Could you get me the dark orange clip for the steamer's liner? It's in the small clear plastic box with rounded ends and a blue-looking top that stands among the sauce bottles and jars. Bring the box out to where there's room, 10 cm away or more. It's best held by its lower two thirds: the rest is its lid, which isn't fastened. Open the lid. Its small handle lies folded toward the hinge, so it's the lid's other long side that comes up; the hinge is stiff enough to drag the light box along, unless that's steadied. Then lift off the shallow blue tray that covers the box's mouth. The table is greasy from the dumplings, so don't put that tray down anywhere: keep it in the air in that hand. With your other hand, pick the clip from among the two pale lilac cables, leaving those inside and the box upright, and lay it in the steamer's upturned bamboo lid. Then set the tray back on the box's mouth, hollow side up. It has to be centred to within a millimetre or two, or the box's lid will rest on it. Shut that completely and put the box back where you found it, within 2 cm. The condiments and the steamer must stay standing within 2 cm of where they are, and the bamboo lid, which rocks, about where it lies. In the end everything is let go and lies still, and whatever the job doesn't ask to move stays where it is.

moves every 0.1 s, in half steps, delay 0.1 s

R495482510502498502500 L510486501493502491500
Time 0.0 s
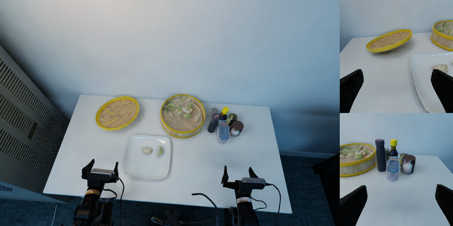C559 R572723312510527596599493492100 L425723321504530595599511492099

R490462519502496504500 L520474504485504485500
R485468537495492508495 L533454509476506474500
R482482551489492511495 L545442512471506466500
R481504563485494511494 L553440518465504461500
R485516569483496513500 L558444523463504463500
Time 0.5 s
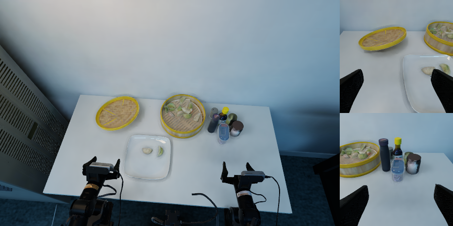C559 R570722318504534594600498496095 L429716322511541590599498489099

R488518573485500511500 L564450529461502465500
R492520578487502509500 L568454533460502467500
R498526576490506505494 L571462538460498471500
R502532574490506501494 L569468540460496475500
R509540567490508497495 L571476540460494479500
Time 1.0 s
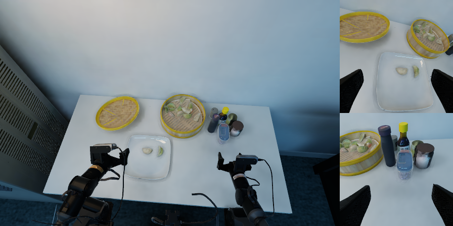C559 R567729331501548588600505497088 L442706329524560576596472492099

R507544561490508495500 L571482538461494481500
R505528542496506498500 L554490524473496486500
R507526535496506496500 L549496520477496488500
R508526531496504496500 L547498518479498490500
R506528531496502494500 L549498518479498490500
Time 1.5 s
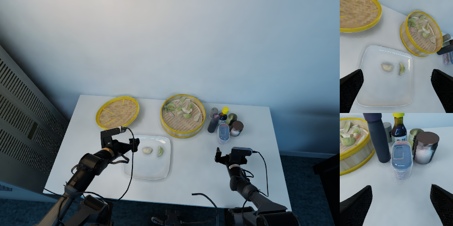C559 R568739340505556582600503492085 L453703336528572563593463502099

R506524527498504496500 L543498513483498493500
R504518522500504496500 L537498511485498493500
R505514518500502496500 L531500508486498495500
R505510514 L528500506490498495500
R503510514500502496500 L526500504490498495500
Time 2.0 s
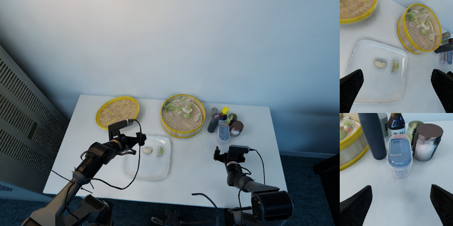C559 R569745343508559580599501489085 L460703339529578555592460508099

R503510514 L524500504490498495500
R503510514500502498500 L524500506490500497500
R503506512 L522500504492500497500
R503502510 L518500501494500498500
R501498510 L514498499
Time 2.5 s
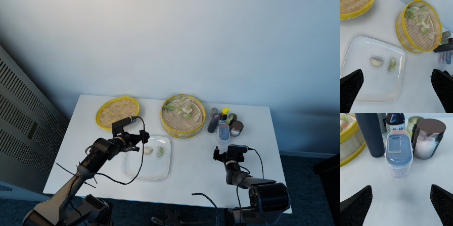C559 R569748344509561579599499489085 L463704340529580552591460511099

R501496508 L510498499
R501496508 L508498499
R501496508 L508498499
R502496506 L508498499
R502498504 L506498498
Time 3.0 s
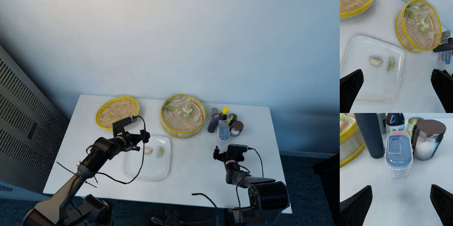C559 R570748345510560579599499489085 L463703340530581551591460511099

L504500498
hold
hold
hold
hold
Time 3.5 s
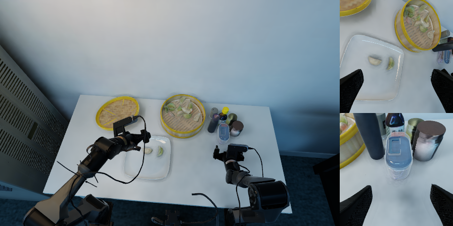C559 R570747345510560580599499488085 L464703340530581551591459511099

R500510520
R503520540
R504528554
R506530555
R507526545
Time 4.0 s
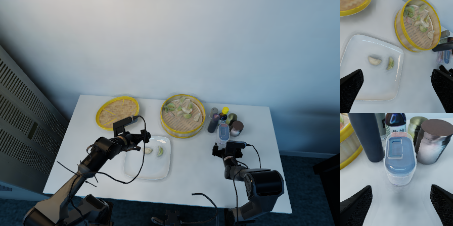C559 R570751352510560579599499488085 L464703340530581551591459511099

R507522537
R506520531
R506518525
R504514520
R505510514
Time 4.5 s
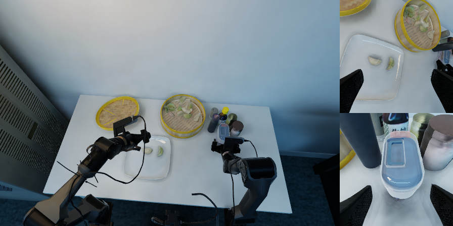C559 R570756359510560579599499488085 L464703340530581551591459511099

R505508512500500498494
R505508512500500498494
R505510514
R505510514
R505506508
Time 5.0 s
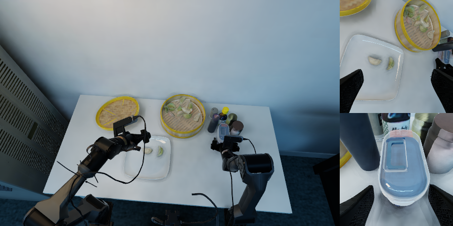C559 R571759362510560579599499488079 L464703340530581551591459511099

R504502504500498500494
R504500500500498500494
R504500500500500500489
R504500500500500500489
R504500500500500498489
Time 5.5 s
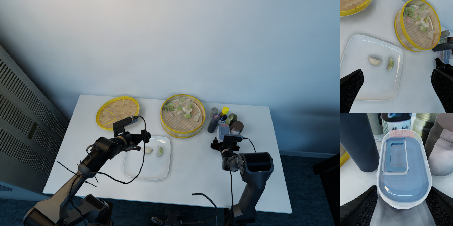C559 R571759363510560579599499489067 L464703340530581551591459511099

R502500500500500500489
R502500500500500500489
R502500500500500500489
R500500500500500500489
R500500500500500500494
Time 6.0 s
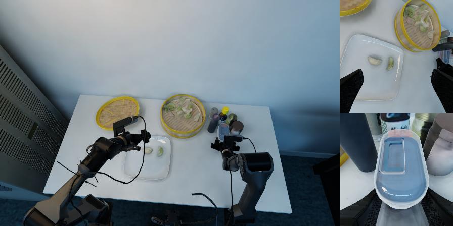C559 R571759363510560579599499489055 L464703340530581551591459511099

R500500500500500500494
R500500500500500500494
R500500500500500500505
hold
hold
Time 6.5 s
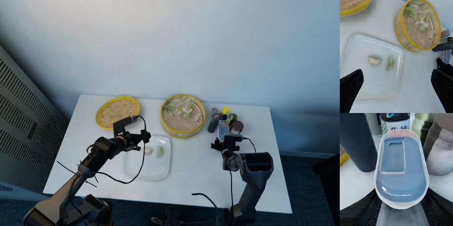C559 R571759363510560579599499489055 L464703340530581551591459511099

R497488484 L516506497490498497500
R497476468 L533510495482496497500
R490474445 L553520492470492496500
R484476428498498500500 L563528491464490497500
R468484425498488498500 L567536493464488499500
R453488432500482498500 L567540493466488501500
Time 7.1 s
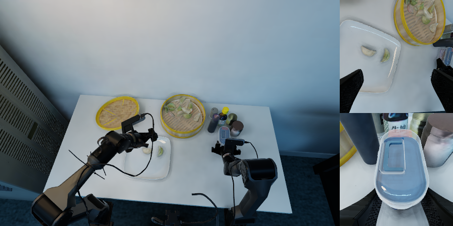C559 R570756355509560579599499490055 L473707340530587538589460521099

R440490445502474498500 L564542497470488502500
R427488454504468500500 L564542499474488502500
R421490462504464500500 L564542501476490504500
R416492465504462500500 L564542503478490504500
R416492465504462500500 L564542503480490504500
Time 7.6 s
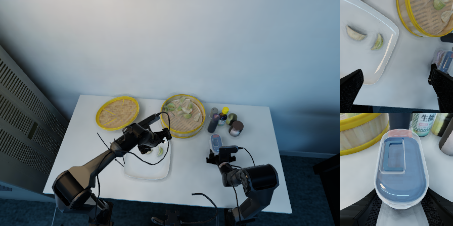C559 R558755344495561579600498508055 L487716340526594522588468535099

R419492463504462500500 L564542503482490505500
R419494463504462502500 L564542501481492507500
R419494463502462502500 L562542501481492507500
R419494463502462502500 L562542499483492507500
R423496462502462500500 L558542499485492507500
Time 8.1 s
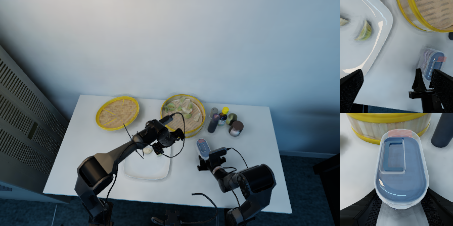C559 R542755339474561575594499534055 L502726341521597511587476544099

R444496470502474500500 L538528497490494505500
R454502474502478500500 L532524497492494505500
R462506477502482500500 L528520496492494505500
R464508479502484500500 L530520496492496505500
R468508479500486500500 L524518496494496506500
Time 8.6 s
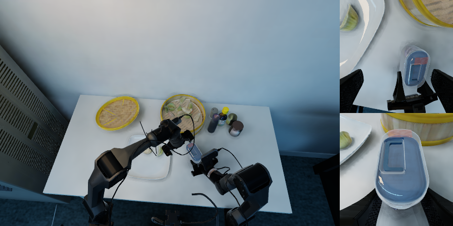C559 R531756335461560570587499549055 L511733342518598505585482549099

R477510484500490500500 L518514497494496504500
R485510489500494500500 L514512497496498504500
R489510491 L512510497496498504500
R491508491 L510508497
R492508493 L510508497496498504500
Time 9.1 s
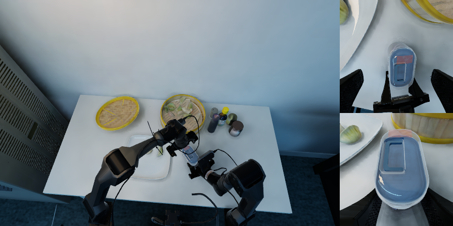C559 R527758333458560567584499554055 L516736342516599503585485551099

R494510494 L510508497
R496506496 L506504496
R498502496 L502500496
R500502496 L498498496
R502502496 L496496498
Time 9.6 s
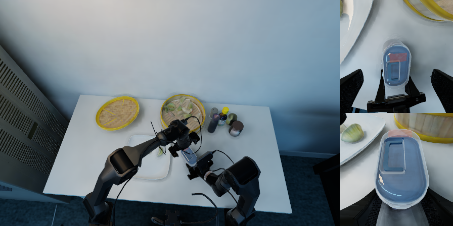C559 R526759332457560568584499554055 L518738341515599501585487551099

R502502496 L496496498
R502502496 L496496498
R502502496 L498496498
R502502496 L498496500
R502502496
R502502496
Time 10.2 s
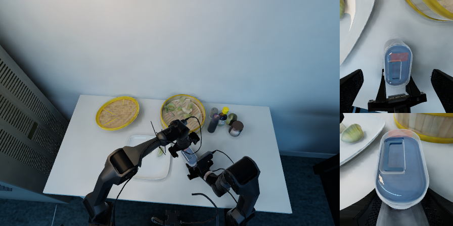C559 R526759332457560568584499554055 L517738341514599501585488552099

hold
hold
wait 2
L502528498496500506500
L502558494493502511500
L503566492491502511500
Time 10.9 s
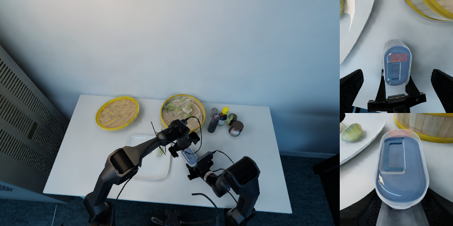C559 R526759332457560568584499554055 L518739341513599500585489552099

L499568492491502511500
L498558496493500508500
L498548498495500508500
L498544498498500506500
L498534498
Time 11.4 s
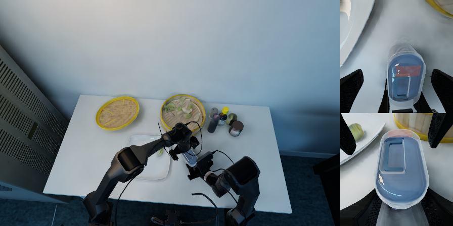C559 R526759332457560568584499554055 L517749340506600495586497552099

L500524498
L490520495
L483518489
L481514488
L485506491
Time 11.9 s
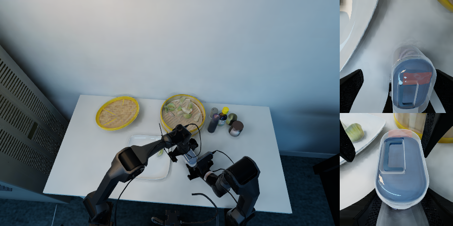C559 R526759332457560568584499554055 L515752339505600494585498552099

L489496493
L491490493
L487480493
L485472491
L477468486
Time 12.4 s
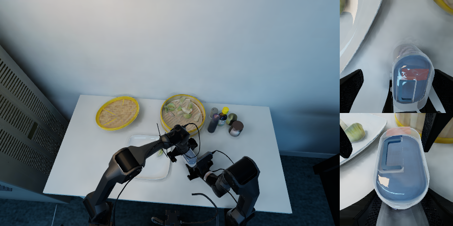C559 R526759332457560568584499555055 L515749338507600496585496552099

L473466484
L465470481
L460474479
L454482476498500502500
L450486474
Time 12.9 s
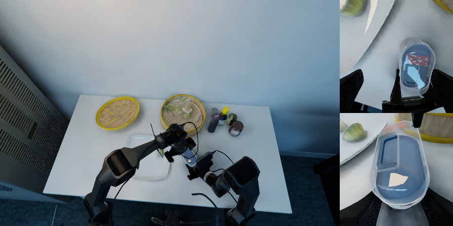C559 R526759332457560568584499555055 L511741335507600496586496551099

L446494472
L446500474
L450510476
L452518476
L457526481
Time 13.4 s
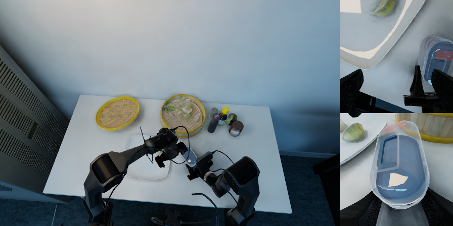C559 R526759332457560568584499555055 L500739328505600495586498551099

L463530483
L475530490
L482530495
L490528499
L492526499
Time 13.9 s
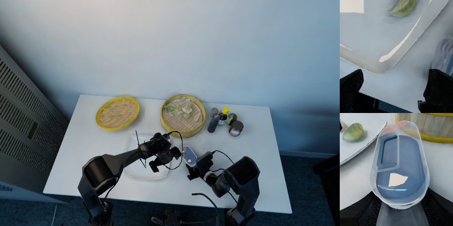C559 R526759332457560568584499555055 L494744324506600495586498551099

L494518502
L496514502
L502494506
L507476511
L511458511
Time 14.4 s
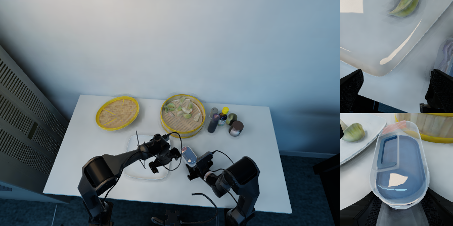C559 R526759332457560568584499555055 L494745324507600495586497551099

L511446511
L504462506
L498482504
L494498504
L494502504
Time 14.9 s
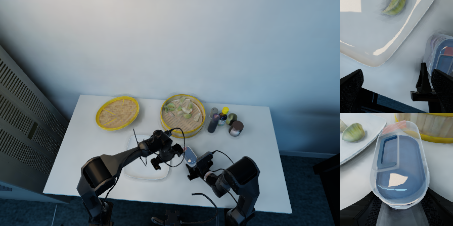C559 R526759332457560568584499555055 L496737325508600495586496551099

L496502504
L496502504
L496502504
L496502504
hold
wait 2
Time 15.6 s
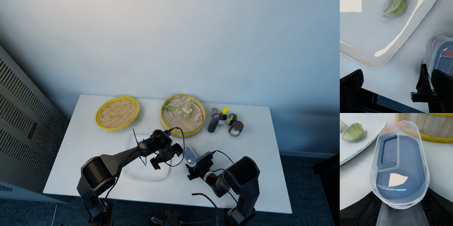C559 R526759332457560568584499555055 L496737326507600495586496551099

hold
L510490505
L521478512502500498500
L540484525
L554500532502500496500
L559514535502500496500
L561520535
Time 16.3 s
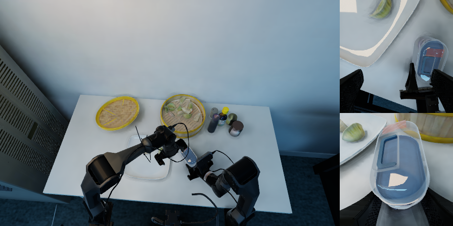C559 R526759332457560568584499555055 L502734331510599497585493552099

L565520535502500496500
L568520533502502496500
L560532527
L554544522498502502500
L535552511496502506500
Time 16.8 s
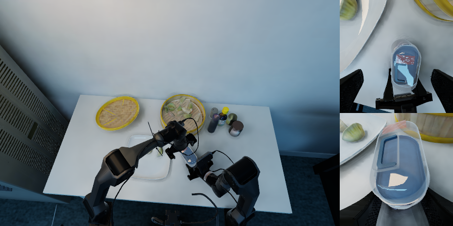C559 R526759332457560568584499555055 L514739339512599499585490552099

L518554501495502508500
L507552492495502508500
L505550492496502506500
L507544492496502506500
L505542492498502506500
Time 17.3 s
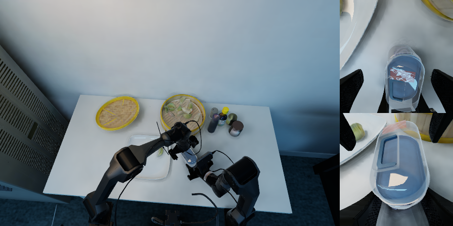C559 R526759332457560568584499555055 L516749340507600495585497553099

L507528492
L508516495
L501510490
L493508485
L491506485
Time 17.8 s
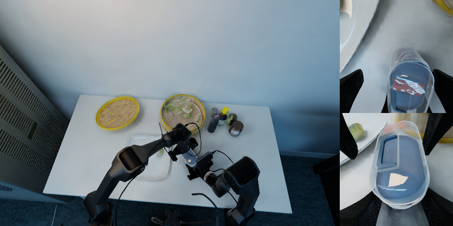C559 R526759332457560568584499555055 L515753340504600494585500552099

L493500487
L495490488
L495482488
L493470485
L491464485
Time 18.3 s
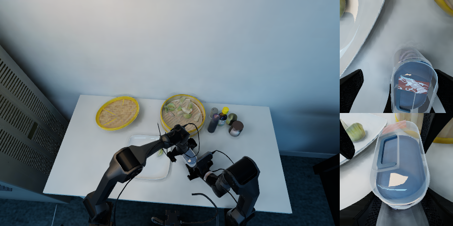C559 R526759332457560568584499555055 L514751339506600495585497553099

L485462483498502500500
L481460480
L476462478500502498500
L470468474
L462476469
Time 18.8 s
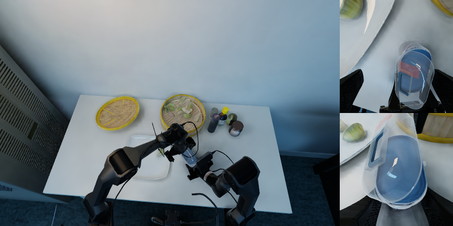C559 R526759332457560568584499555055 L511743336507600496585496552099

L458480467
L455490466
L453496466
L454506470
L456512472
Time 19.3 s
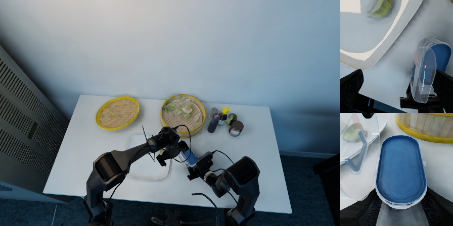C559 R526759332457560568584499555055 L501740329505600495585499552099

L464520475
L470524478
L481524484
L489524489
L494522494
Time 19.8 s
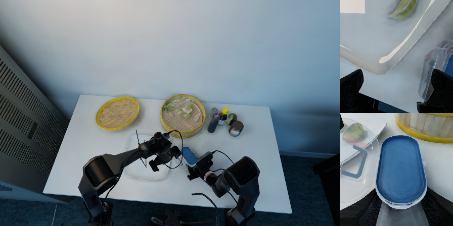C559 R526759332457560568584499555055 L493743325504600495586499552099

L498522496
L500514496
L502508496
L510490501
L516472505
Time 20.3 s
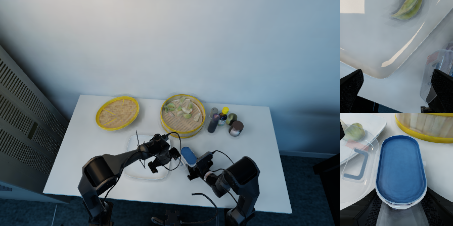C559 R526759332457560568584499555055 L492746324505600495586498552099

L519452508
L517440507
L512458503
L506476498
L502492498
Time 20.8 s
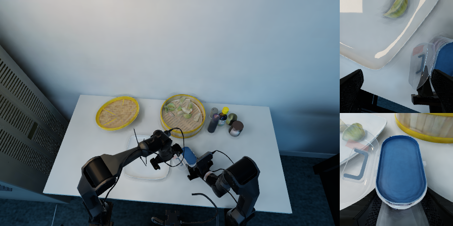C559 R526759332457560568584499555055 L495738326507600495586497551099

L502496498
L502496500
L502496500
L502496500
L502496500
hold
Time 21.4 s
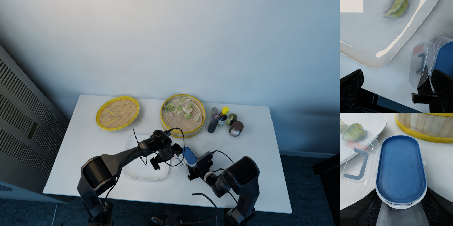C559 R526759332457560568584499555055 L495738326507600495586497552099

hold
hold
hold
R498500500500498500514
R498500500500498500509
hold
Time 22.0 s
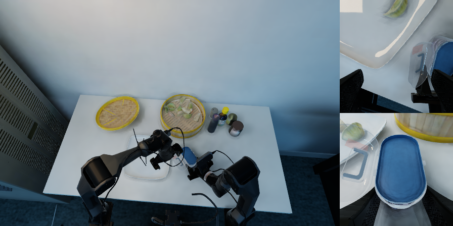C559 R526760332457560568584499554062 L496737326507600495586497552099

R496498500
R496496500
R498496500
hold
R505494486496500498500
R512490473492502495500
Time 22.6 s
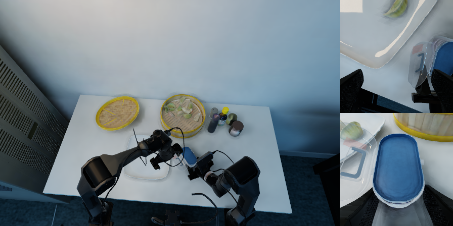C559 R526760332457560567584499554064 L496737326507600495586497552099

R516480469483502489500
R516474471475500484500
R514472477470498480500
R507466487470496480500
R503460492466496477500
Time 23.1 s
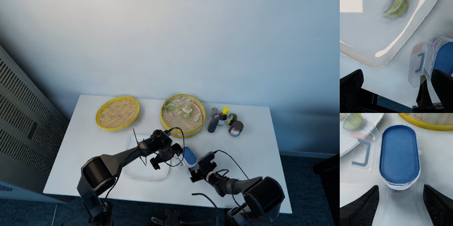C559 R530756326464573557584499554064 L496737326507600495586497552099

R500454498462498477500
R498454500462498477500 L487498485500500500493
R496456502462500479500 L472496470502500502493
R493460508464502479500 L455502454501500508462
R491464513464502479500 L448512446503500514465
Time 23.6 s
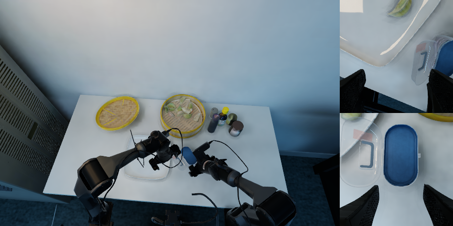C559 R529747326476591535583500556064 L493736323506600496585497552085

R484474521462502477500 L452520448505500518460
R482480527464502477500 L457522455504500520466
R484486519475502484500 L472518472503500514479
R484492519481500486500 L485512487501500508494
R484494519483498487500 L491508493
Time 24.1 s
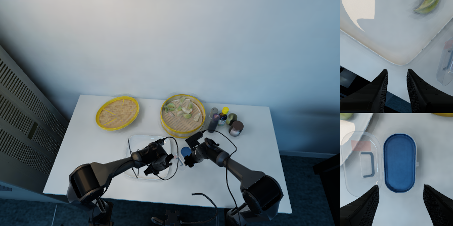C559 R527743330490599513585502553064 L486738315497600498585503552027

R482494523483498487500 L492508493
R484494521487498489500 L492508493
R487494513491498491500 L492508493
R489494511492498493500 L494506496
R489494511492498493500 L496502498
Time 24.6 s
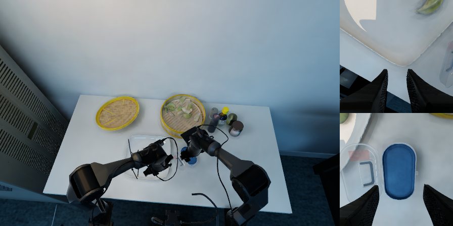C559 R524743334497600503585501553064 L485738315496600498585504552027

R487494515492498493500
R487494515492498493500
R489494511494498494500
R492494505
R494494502
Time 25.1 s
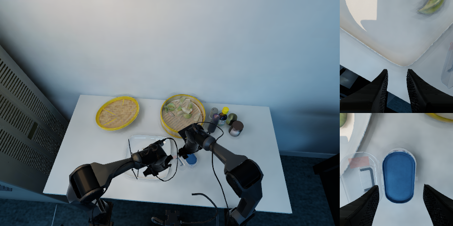C559 R523743337501600498585500553064 L484739315495600498585505552027

R494494500
R496492500
R496494502
R498496502
hold
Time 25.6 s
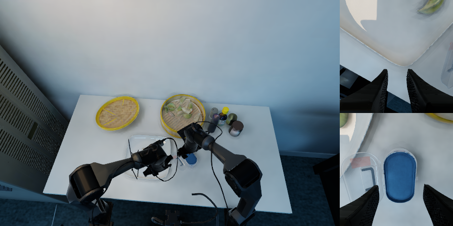C559 R522742337502600498584500554064 L484739315495600498585505552027

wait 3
R500514500
R498524502500498500500
R498528502
R500530500
R500528500
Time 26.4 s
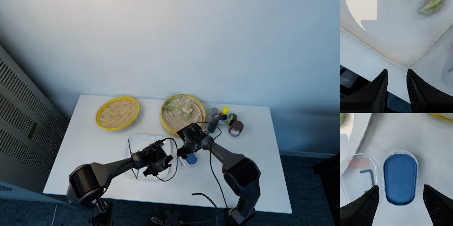C559 R522745337502600497584500554064 L484739315495600498585505552027

R500526502
R500520502
R500518500
R500520500
R500518500
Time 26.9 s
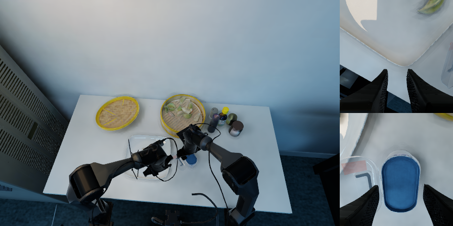C559 R522748337502600497584499554064 L484739315495600498585505552027

R500514500
R500510500
R500508500500498502495
R502506498500498502495
R502506498500498500495
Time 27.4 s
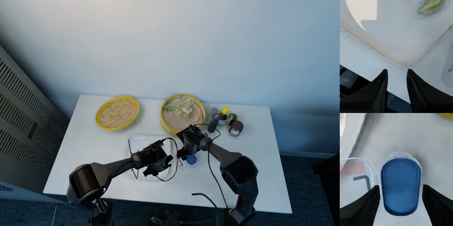C559 R522750337502600497584499554061 L484739315495600498585505552027

R500504498500498500495
R500502498500500500495
R502502500500500500495
R502502500500500500495
R502502498500500500495
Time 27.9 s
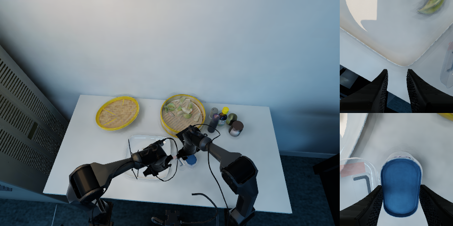C559 R522750337502600498583500555052 L484739315495600498585505552027

hold
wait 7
R502482498
R502464496
R514456477511502509500
R525450460521502518500
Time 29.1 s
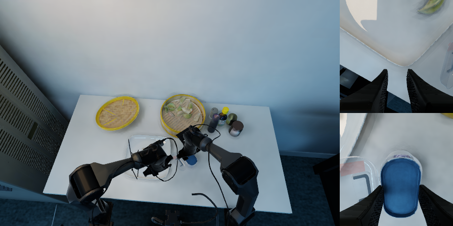C559 R522749336502600498583499555050 L484739315495600498585505552027

R534460447530502524500
R532470446534502527500
R530478446536500527500 L519500512502500498500
R530480446538500527500 L536498523502500496500
R530480448538498525500 L557496535505500492500
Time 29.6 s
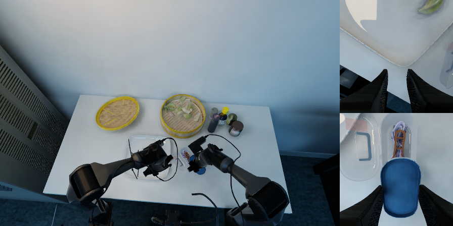C559 R532744322490598515583500556050 L485738315496600499585504552027

R530480448538498525500 L567496541505500492500
R526480454534498523500 L571496544505500492500
R523480460532498521500 L573498546505500492500
R510482481523500514500 L571498546505500492500
R500484498513500509500 L571498546505500492500
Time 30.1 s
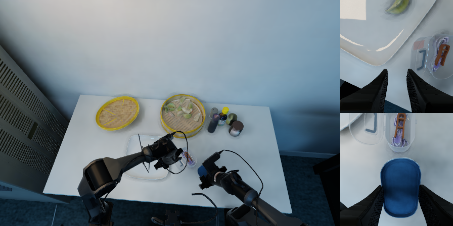C559 R540743309477591535582499558050 L498737323501600502586498552027

R491482509508502507500 L571496546505500492500
R489482511508502507500 L571496546507500492500
R491484511506502506500 L569498546505500492500
R491484511506502506500 L567500543505500492500
R491486509504500504500 L548500532502500494500
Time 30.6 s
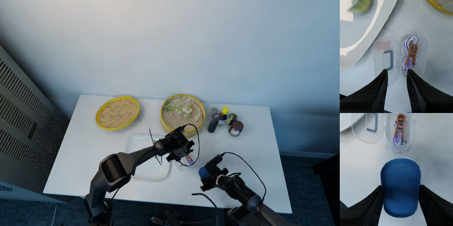C559 R540743309475589538582499557050 L513737332507600505585492551027

R493488508 L536512525
R495490508 L530522522
R498494506 L530526520500498500500
R498496504 L527524518
L519520514500498502500
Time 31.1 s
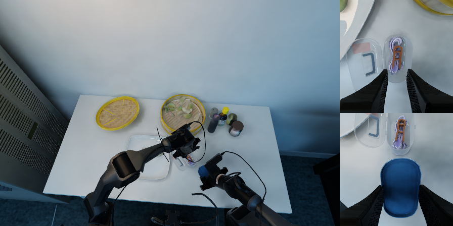C559 R539742310474588539582499557050 L519740337508600506585490551027

L513518511
L509518509498500502500
L508520507
L508518507
L509518507498500502500
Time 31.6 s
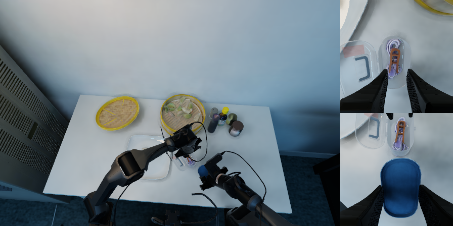C559 R539741310473588539582499557050 L521743338506600505585493552027

L509514507
L508508505
L506504504
L506500504
L506500504
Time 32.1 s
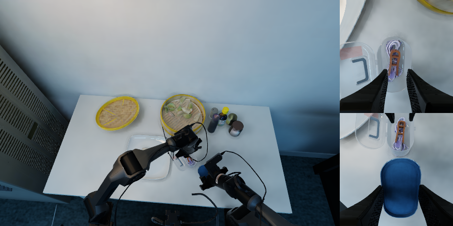C559 R539741310473588539582499557050 L521745338504600504585494552027

L506502504
L504502502
hold
hold
hold
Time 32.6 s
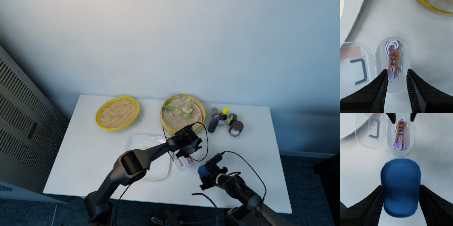C559 R539741310473588539582499557050 L522746338504600504585494552027

hold
L498516500500506502500
L496530502498510506500
L494542502495514510500
L492548499495516512500
L494540502495512508500
L494532502496506506500
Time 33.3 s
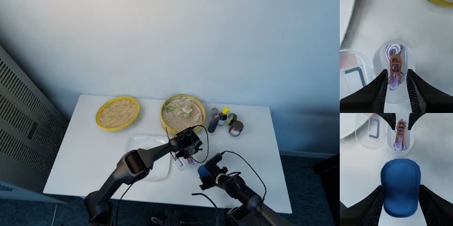C559 R539741310473588539582499557050 L521753338500600502590499545027

L496524502498502504500
L498522502498500504500
L500514500
L500506502
hold
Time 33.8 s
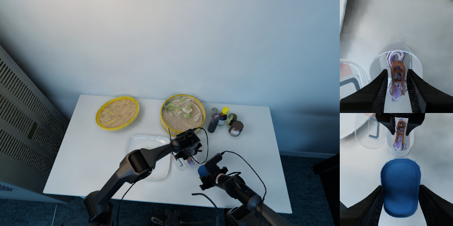C559 R539741310473588539582499557050 L521757338497600500590502543027

hold
L498500500500498500495
L498500500500498500495
L498500500500498500495
L498500500500500500495
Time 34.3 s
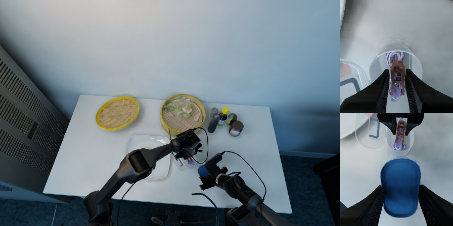C559 R539741310473588539582499557050 L521757338497600500590502543021

L498500500500500500495
L498500500500500500495
L498500500500500500495
L498500500500500500495
L498484500502500498508
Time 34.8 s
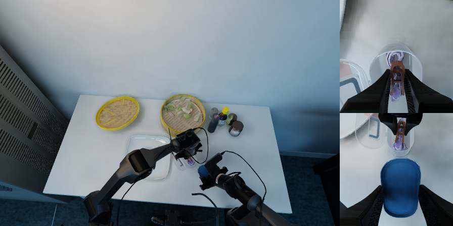C559 R539741310473588539582499557050 L521757338497600500590502543018

L498468500502500496500
L500448500505500490500
L502432500507500489500
L502430500509500487500
L502434500509500489500
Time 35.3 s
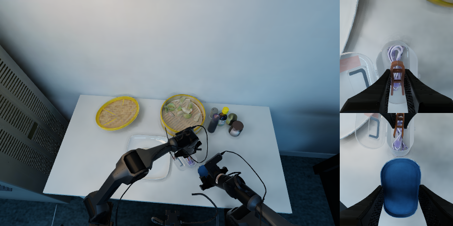C559 R539741310473588539582499557050 L520750338501600503590498543018

L502458500505500492500
L504478500
L502492500
L502494500
L502496500
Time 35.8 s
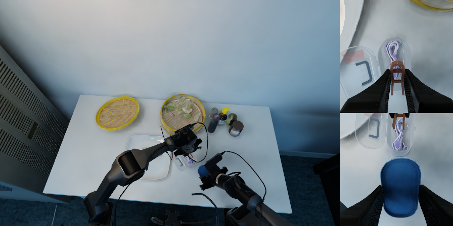C559 R539741310473588539582499557050 L520743338505600505590493543018

L502494500
L502496500
L502496500
L502496500
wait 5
L496478506504500496500
L491456509507500492500
L472452528509500493500
L453460542508500495500
L440474553506500496500
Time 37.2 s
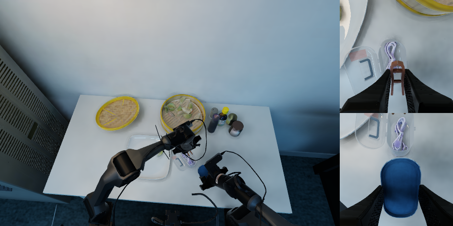C559 R539741310473588539582499557050 L518736340509599508589488543018

L439480559506500498500
L439480559508500499500
L441480556508502499500
L439478555508502499500
L439478555508502499500
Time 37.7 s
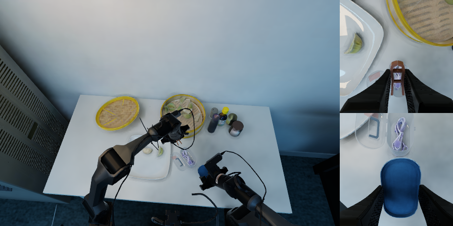C559 R539741310473588539582499557050 L505730352510599513589485543018

L440478553508502499500
L438476551510502499500
L438476551510502499500
L438476551510502499500
L438480551510500501500
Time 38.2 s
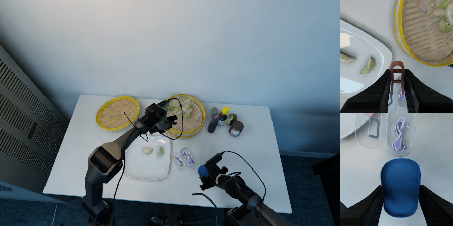C559 R539741310473588539582499557050 L492724363511598519589482542018

L436482551508500501500
L434486553508500503500
L433488555508502503500
L433490555508502503500
L433490555508502503500
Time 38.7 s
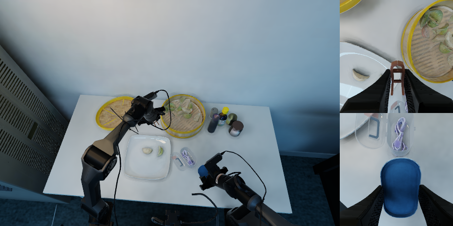C559 R539741310473588539582499557050 L478721374509597523589482542018

L433496555508502505500
L433502555506502504500
L432510553504500504500
L432516553504500506500
L432520553504500506500
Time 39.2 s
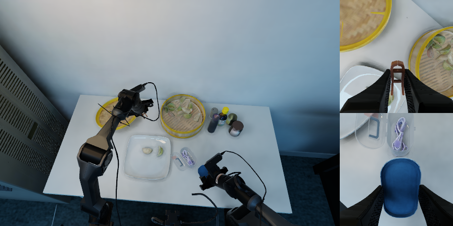C559 R539741310473588539582499557050 L463719384507596528589482542018

L432524553504502506500
L431524555504502506500
L431524557504502506500
R497502508492500495500 L431526555504500504500
R495504516485502491500 L430528553504500504500
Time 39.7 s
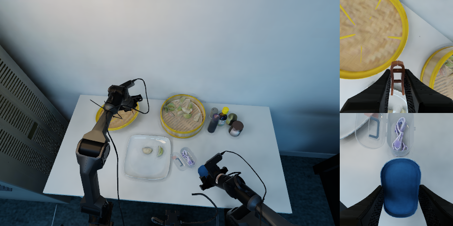C559 R539741310473588539582499557050 L448722393502596529590485542018

R492504527475502484500 L428530548504500504500
R493508532468502477500 L428530548504502506500
R493508534464502475500 L428532548504502506500
R495510532464502473500 L432532547504500504500
R500508520474502480500 L453524534
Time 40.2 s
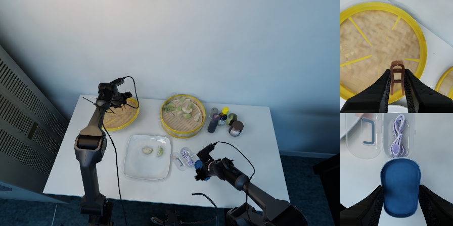C559 R536741317484596522583501556050 L433728402499596529590488542018

R503508514477502482500 L459522531502500502500
R503508512477500484500 L464520529
R503506514479500484500 L462520527502502502500
R503504510481500486500 L466520519
R506504506485500489500 L473518516500502504500
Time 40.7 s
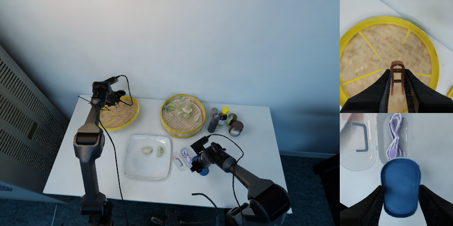C559 R534742322494599508583501555050 L424731407497595530590489543018

R508504503487500491500 L479516514
R508504501489500491500 L481516513
R508504501491500491500 L481516511
R506504500491500491500 L481516511
R506504500493500491500 L481516511
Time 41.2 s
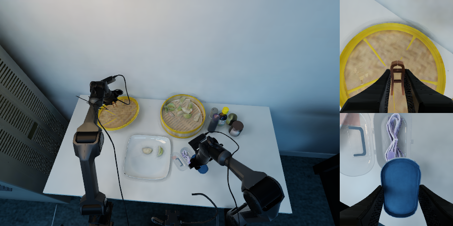C559 R533742324498600502584501555050 L420732409496595531590490542018

R506502498492500493500 L483514507
R508502497494500496500 L490512503
R508502495494498496500 L496510502
R506502494 L500510502
R506502494 L500510502
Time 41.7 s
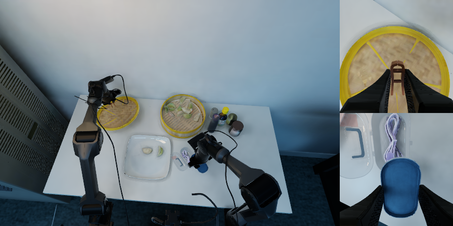C559 R533742325500600499584501554050 L418733410496595531590491542018

R506502494 L500510502
R506502494 L500506500
R504502496
R504502498
hold
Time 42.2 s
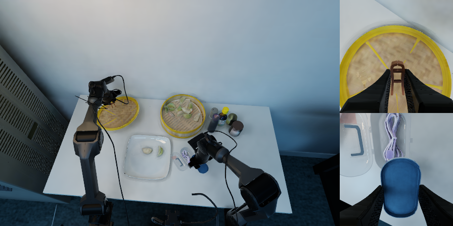C559 R534742324501600498584500555050 L418734410496595530590491542018

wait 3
R487502513
R472502528
R455500543 L500520500498500502500
R444498552 L500540500494500502500
R442500548 L500560500490502501500
R451502540 L500570502490502501500
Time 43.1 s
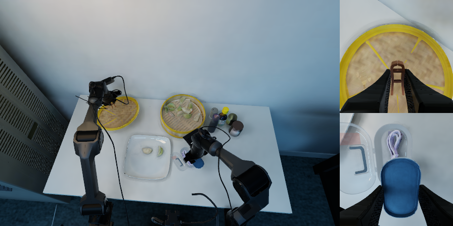C559 R528743332502600497583500555050 L417737410496596528590492542018

R462504529 L502558502492502501500
R473508518 L502546504494502502500
R481510511 L502536504
R485512507 L502530506498502502500
R485510507 L504524506498502502500
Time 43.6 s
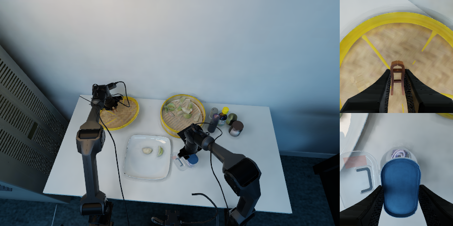C559 R523746336502600496583500555050 L417748409496598521591495542018

R485506507 L504520506
R485506507 L504516506
R485510507506500502500 L504514506500502502500
R485512507506500502500 L504516506500502502500
R488512505 L503516508
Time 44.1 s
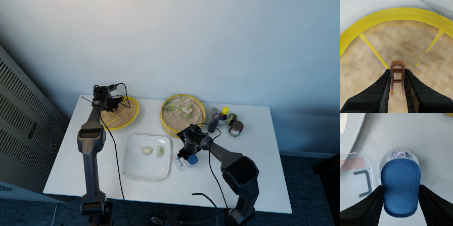C559 R523748337503600495583500555050 L417752409496598519591495542018

R490508501 L504510506
R492506499 L501502508
R492504499 L501498508502502502515
R492502499 L503498508502502502515
R492502499 L504500504502502502508
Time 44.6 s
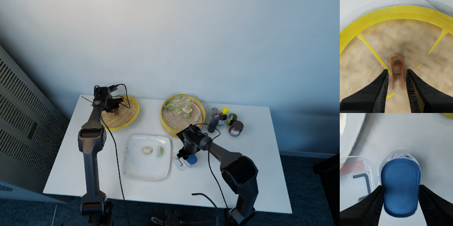C559 R522749337503600496583500555050 L417754410496598519591496542029

R492502499
R494502500
hold
hold
hold
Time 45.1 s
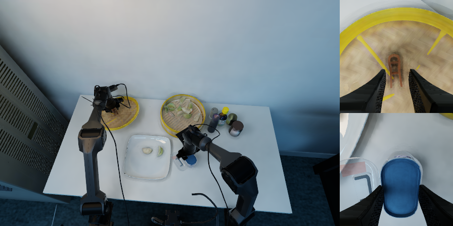C559 R521750337502600497583500555050 L417753410496598519591496542033

hold
hold
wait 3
R500500500 L500476502504500500500
R500502500 L500454502506500500500
R500502500500500500508 L502428500510500501500
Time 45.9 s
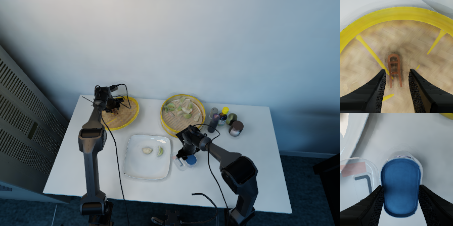C559 R521750337502600497584500555050 L417753410496598519591496542033

R500502500500500500508 L504412496512500499500
R500502502500500500507 L518414481512500497500
L529424466510500497500
R500490500 L544448455506500494500
R500480500 L556464452507500492500
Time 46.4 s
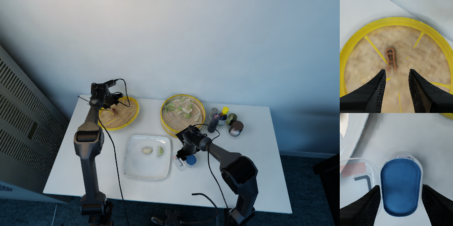C559 R521750337502600497584500555060 L420738407496596527591493540033

R502468496502500502500 L562478449505498490500
R502456494506500504500 L566486447503498488500
R509460483513500509500 L567488445503498488500
R518470471517500513500 L565488445503498488500
R521484466519500516505 L563488445503496488500
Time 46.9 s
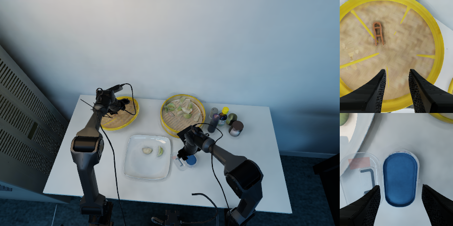C559 R522745335499600502583500555060 L432734395500596528592489538033

R518490469523500518505 L563488445503496488500
R514494473525500518500 L561490441503496488500
R514496477525500518500 L559490438501496488500
R512498481527500518500 L555490438501496486500
R511500485527500518500 L553490438501496486500
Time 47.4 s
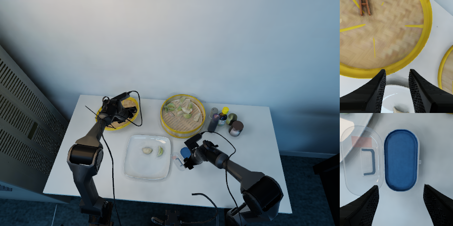C559 R527744328489598516583500555065 L444733382505596529591483538033

R511504487527502518500 L553492436501496486500
R511506491527500518500 L553492434499496488500
R509508493527500518505 L553492434499496488500
R508508497529500518505 L553494434499496486500
R508510499529502518500 L553494434497496486500
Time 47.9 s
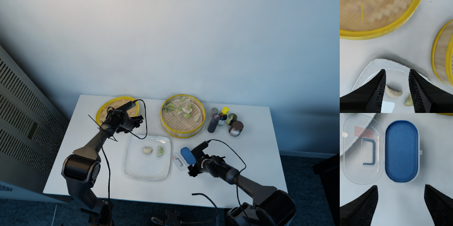C559 R529747323478592532583500556068 L454732368512595529590478538033

R508510501529502516500 L553496434497496486500
R506510504529502516500 L553496434495496486500
R502512506529502518500 L553496434495496484500
R499514510529502518500 L553498434495494484500
R497516514527504516500 L555498434495494486500
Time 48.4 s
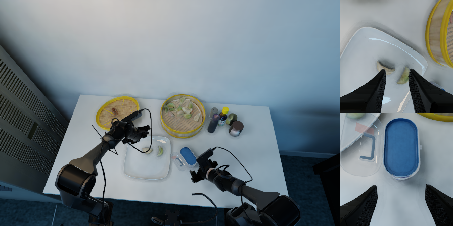C559 R531752322468582547582499557069 L464732354519595526588472539033

R498520520525506514500 L557500436493494485500
R494522522525506514500 L559500438493494485500
R490522523525504514500 L559502440491494485500
R490520523523504514500 L561504441491494485500
R488512527521504512500 L563504441489494485494
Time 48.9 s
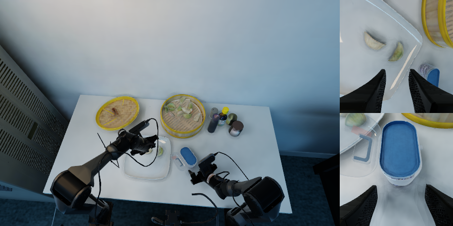C559 R530757324462570560584499555069 L476733340526594523585466541033

R488506527517502509500 L561506443489492485494
R492502521511502507500 L543502461493494489493
R495500518508502505500 L537502469493494489489
R495500516506502504500 L534502471495494492489
R493500515 L536504471493494491491
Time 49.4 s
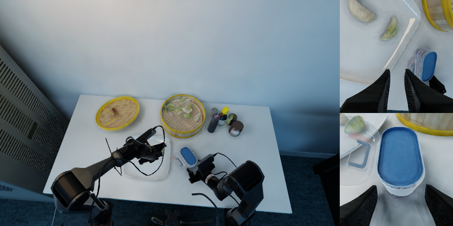C559 R528759328459563566584498554069 L486734331532593519582463544018

R493498517 L530504474492494493495
R493496517 L524504480494496496493
R493498515504500502500 L519506483494496496494
R493498515 L517508485494496496500
R493498515 L515510485494496498500
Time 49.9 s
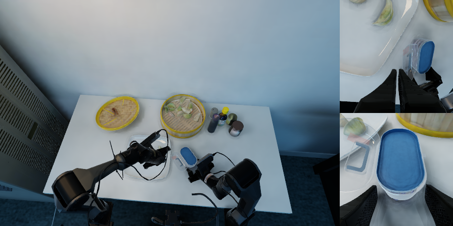C559 R527760329458562566584499554069 L491734326536592517580461545002

R495496516506500502500 L515510485494496498500
R497498516 L515510485494496498500
R497498514 L513510489494496500500
R497496514504502502495 L508508495494496500500
R499496512504502502495 L504506496
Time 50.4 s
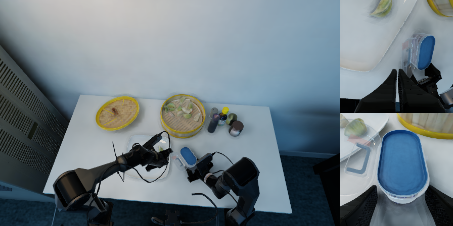C559 R526760330457561566583499555068 L494734324537592516579460547001

R499496512 L504504498
R499496512 L504504500
R499496510 L504504500
R499498510
R500498506502502500494
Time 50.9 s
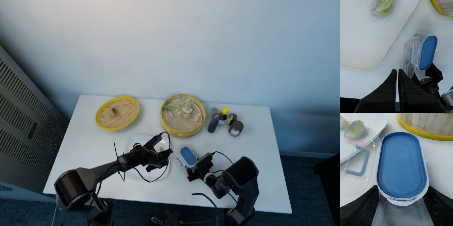C559 R525760330457560567584499555065 L494735324536592515579461548001

R502498504500500500494
R502498502500500500489
R502500500500500500489
R498500498500500500489
R500500498500500500494
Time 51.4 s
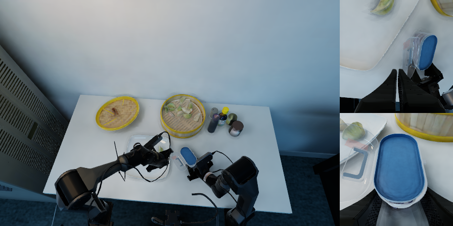C559 R526760331457560568584499554055 L494735324537592515578461548001

R500500498500500500494
R500500500500500500494
R498500498500500500505
hold
hold
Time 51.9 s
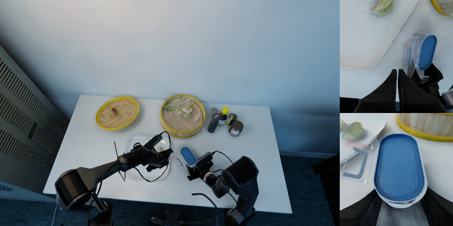C559 R526760331457560568584499554054 L494735324537592515578461548001

hold
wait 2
L498514502502500498500
L500530506
L497540508504502496500
L495546510504502496500
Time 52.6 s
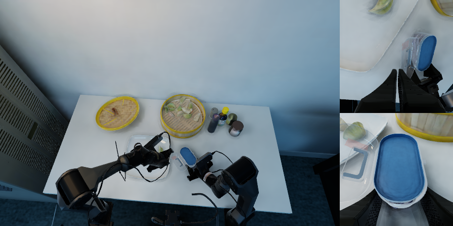C559 R525760331457560568584499555054 L495737324538591515578460549001

L495562508
L498578506
L498574504
L500548506
L503526508
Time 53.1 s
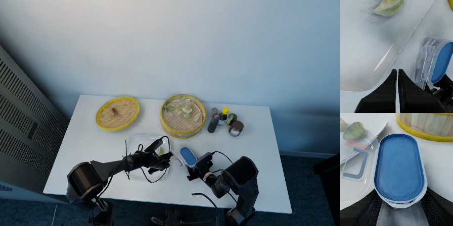C559 R525760331457560568584499555054 L495750325540590515577458548001

L513512513
L523504518
L528490522
L528480520
L525458514498502506500
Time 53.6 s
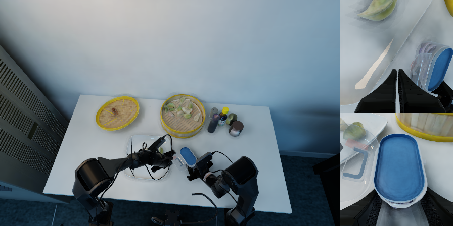C559 R525760331457560568584499554054 L499751329540590517576457549001

L523440508493504509500
L529438512493504511500
L535444517495504514500
L540460521493504515500
L544476524493502515500
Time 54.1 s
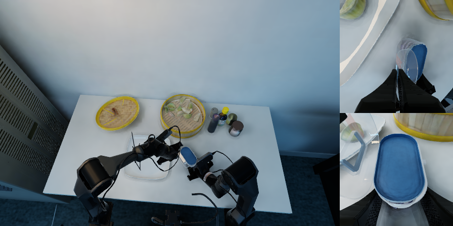C559 R526760331458560568585499553054 L506740334536592513578463550001

L546494526493502515500
L548506526493502515500
L542518523493504517500
L537526519491504517500
L527532512491502515500
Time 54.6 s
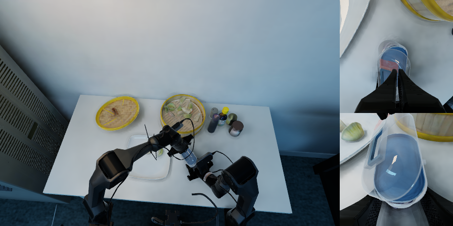C559 R526760331458560568584499554054 L517740341527596508581473551001

L521534508493502515500
L512536503495502512500
L506538498497502508500
L500526496500502506500
L498520496
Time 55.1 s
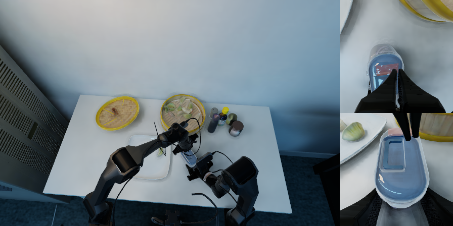C559 R526760331457560568584499554055 L521745344522598504583479553001

L496502494
L495486492
L491464489
L489440489
L491448489
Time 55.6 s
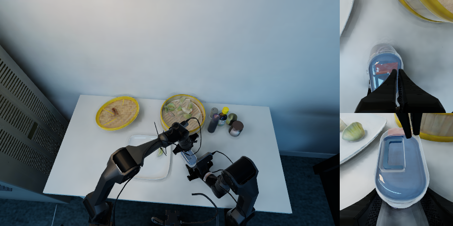C559 R526760331457560568584499554055 L521744344520598504583481553001

L494462494
L496480496
L496488496
L496490496
L496490496
L498490496
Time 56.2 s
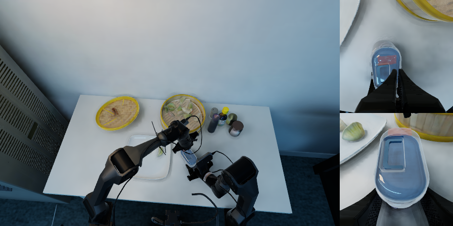C559 R526760331457560568584499554055 L521739343520598504583481552001

L498492496
L498496498
hold
hold
hold
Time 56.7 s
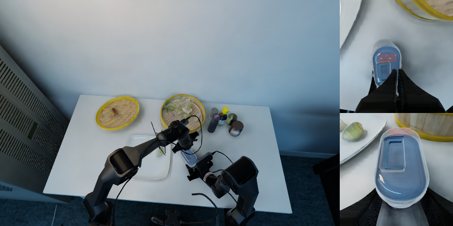C559 R526760331457560568584499554055 L520738343520598504583481552001

hold
L485494487
L472488476
R512484505500502500500 L457484462498500502507
R525468510500504500500 L451484458500500504507
R547470520498516500500 L447488458500500506516
R566484525498524498500 L447492458499500508513
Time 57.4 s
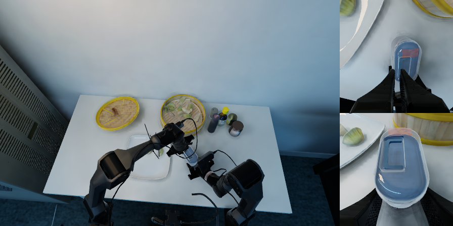C559 R527756332458559569585499553055 L513734336517598503584484552010

R576496528496532498500 L445498456499498512523
R582498531498536500500 L441502453499498516517
R582498533498538500500 L438508451496498520528
R586498533500540500500 L436510451496498522520
R586498533500540500500 L441512455496498520522
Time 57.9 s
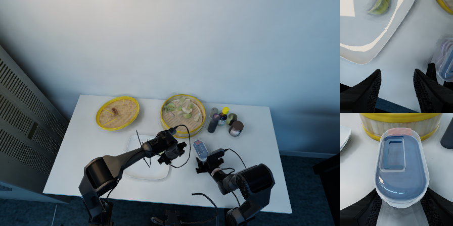C559 R541755338473560576594499534055 L501733327509600503585491552051

R586496535500540500500 L447510460497498518514
R583496537500540500500 L466508475497500512507
R583494541500540500500 L481508488497500508500
R581494544500538500500 L490508495
R581498546500538500500 L494508498
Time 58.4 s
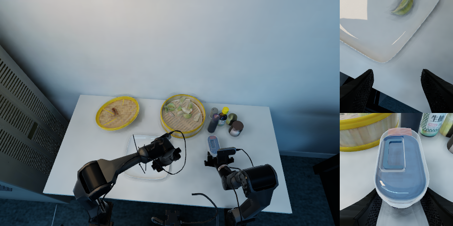C559 R557755343494560580600498509055 L494733321501600502585499553069

R572502554500532500500 L494508498
R562506557500526500500 L494508498
R543506543500518502500 L494506498
R527508540498512502500 L496506498
R517510539498508502500 L498504498
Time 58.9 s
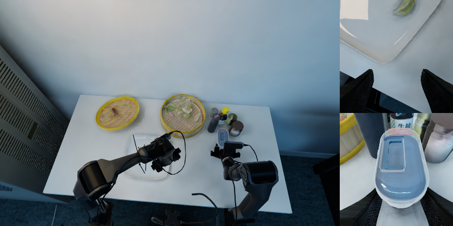C559 R568755353507559580600498492055 L494733321500600501585500552069

R515510541498506500500
R513508535
R514506529
R512508523
R511512519
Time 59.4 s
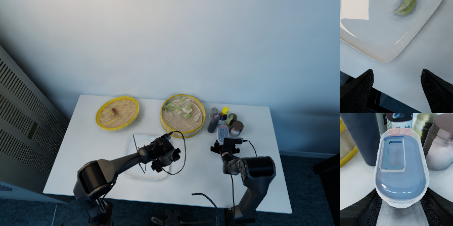C559 R570757359509560580600498491055 L494734321500600501585500553069

R509514519
R509512519
R511508519
R509504515
R509502511
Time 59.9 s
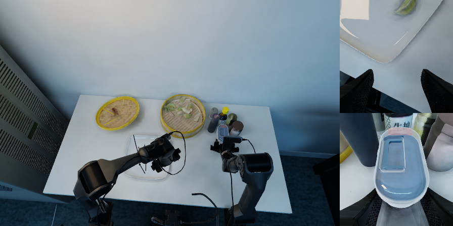C559 R570760361509560579599497490055 L494734321499600501585500553069

R507502509
R508502507
R506502506
R506502506
R506502504
R504502502
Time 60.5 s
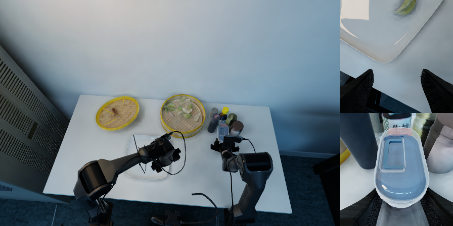C559 R571760362510560579599498489055 L494734321499600501585500553069

hold
hold
hold
hold
R500502498500500502518
R500500498500500502518
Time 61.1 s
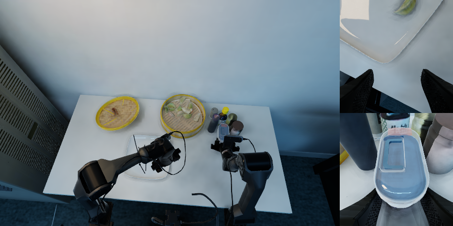C559 R571760362510560580599498489058 L494734321499600501585500553069

R498500498500500500511
hold
hold
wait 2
R497488484
R497478468
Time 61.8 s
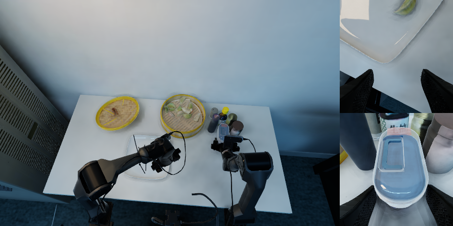C559 R571760362510560579599498488072 L494734321499600501585500553069

R494464449500500500505
R493458439500500500505
R493456435498500500505
R493456433
R495462439
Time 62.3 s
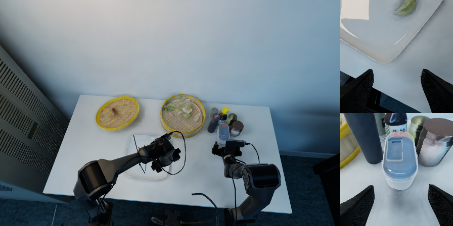C559 R570752352510559580599498489079 L494734321499600501585500553069

R494468445
R497482464
R500492480
R501498492
R498500494
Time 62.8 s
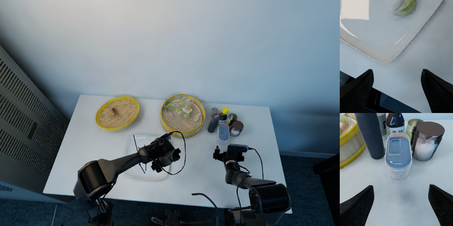C559 R569747345510560579599498488079 L494734321499600501585500553069

R500500496
R500500496
hold
hold
hold
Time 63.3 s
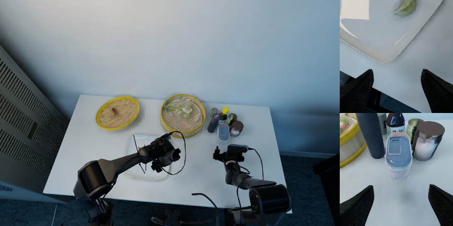C559 R569747344510560579599498489079 L494734321499600501585500553069

hold
hold
hold
hold
hold
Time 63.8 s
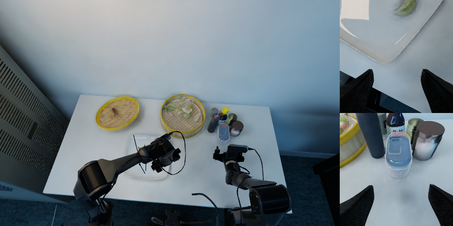C559 R569747344510560579599498489079 L494734321499600501585500553069

hold
hold
hold
hold
hold
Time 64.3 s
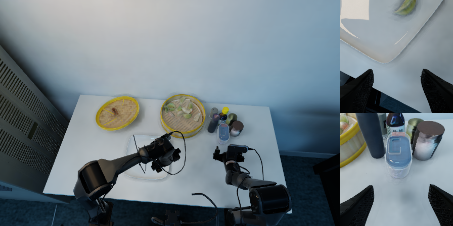C559 R569747344510560579599498489079 L494734321499600501585500553069

hold
hold
hold
hold
hold
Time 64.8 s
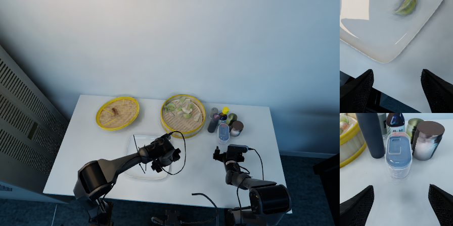C559 R569747344510560579599498489079 L494734321499600501585500553069

done
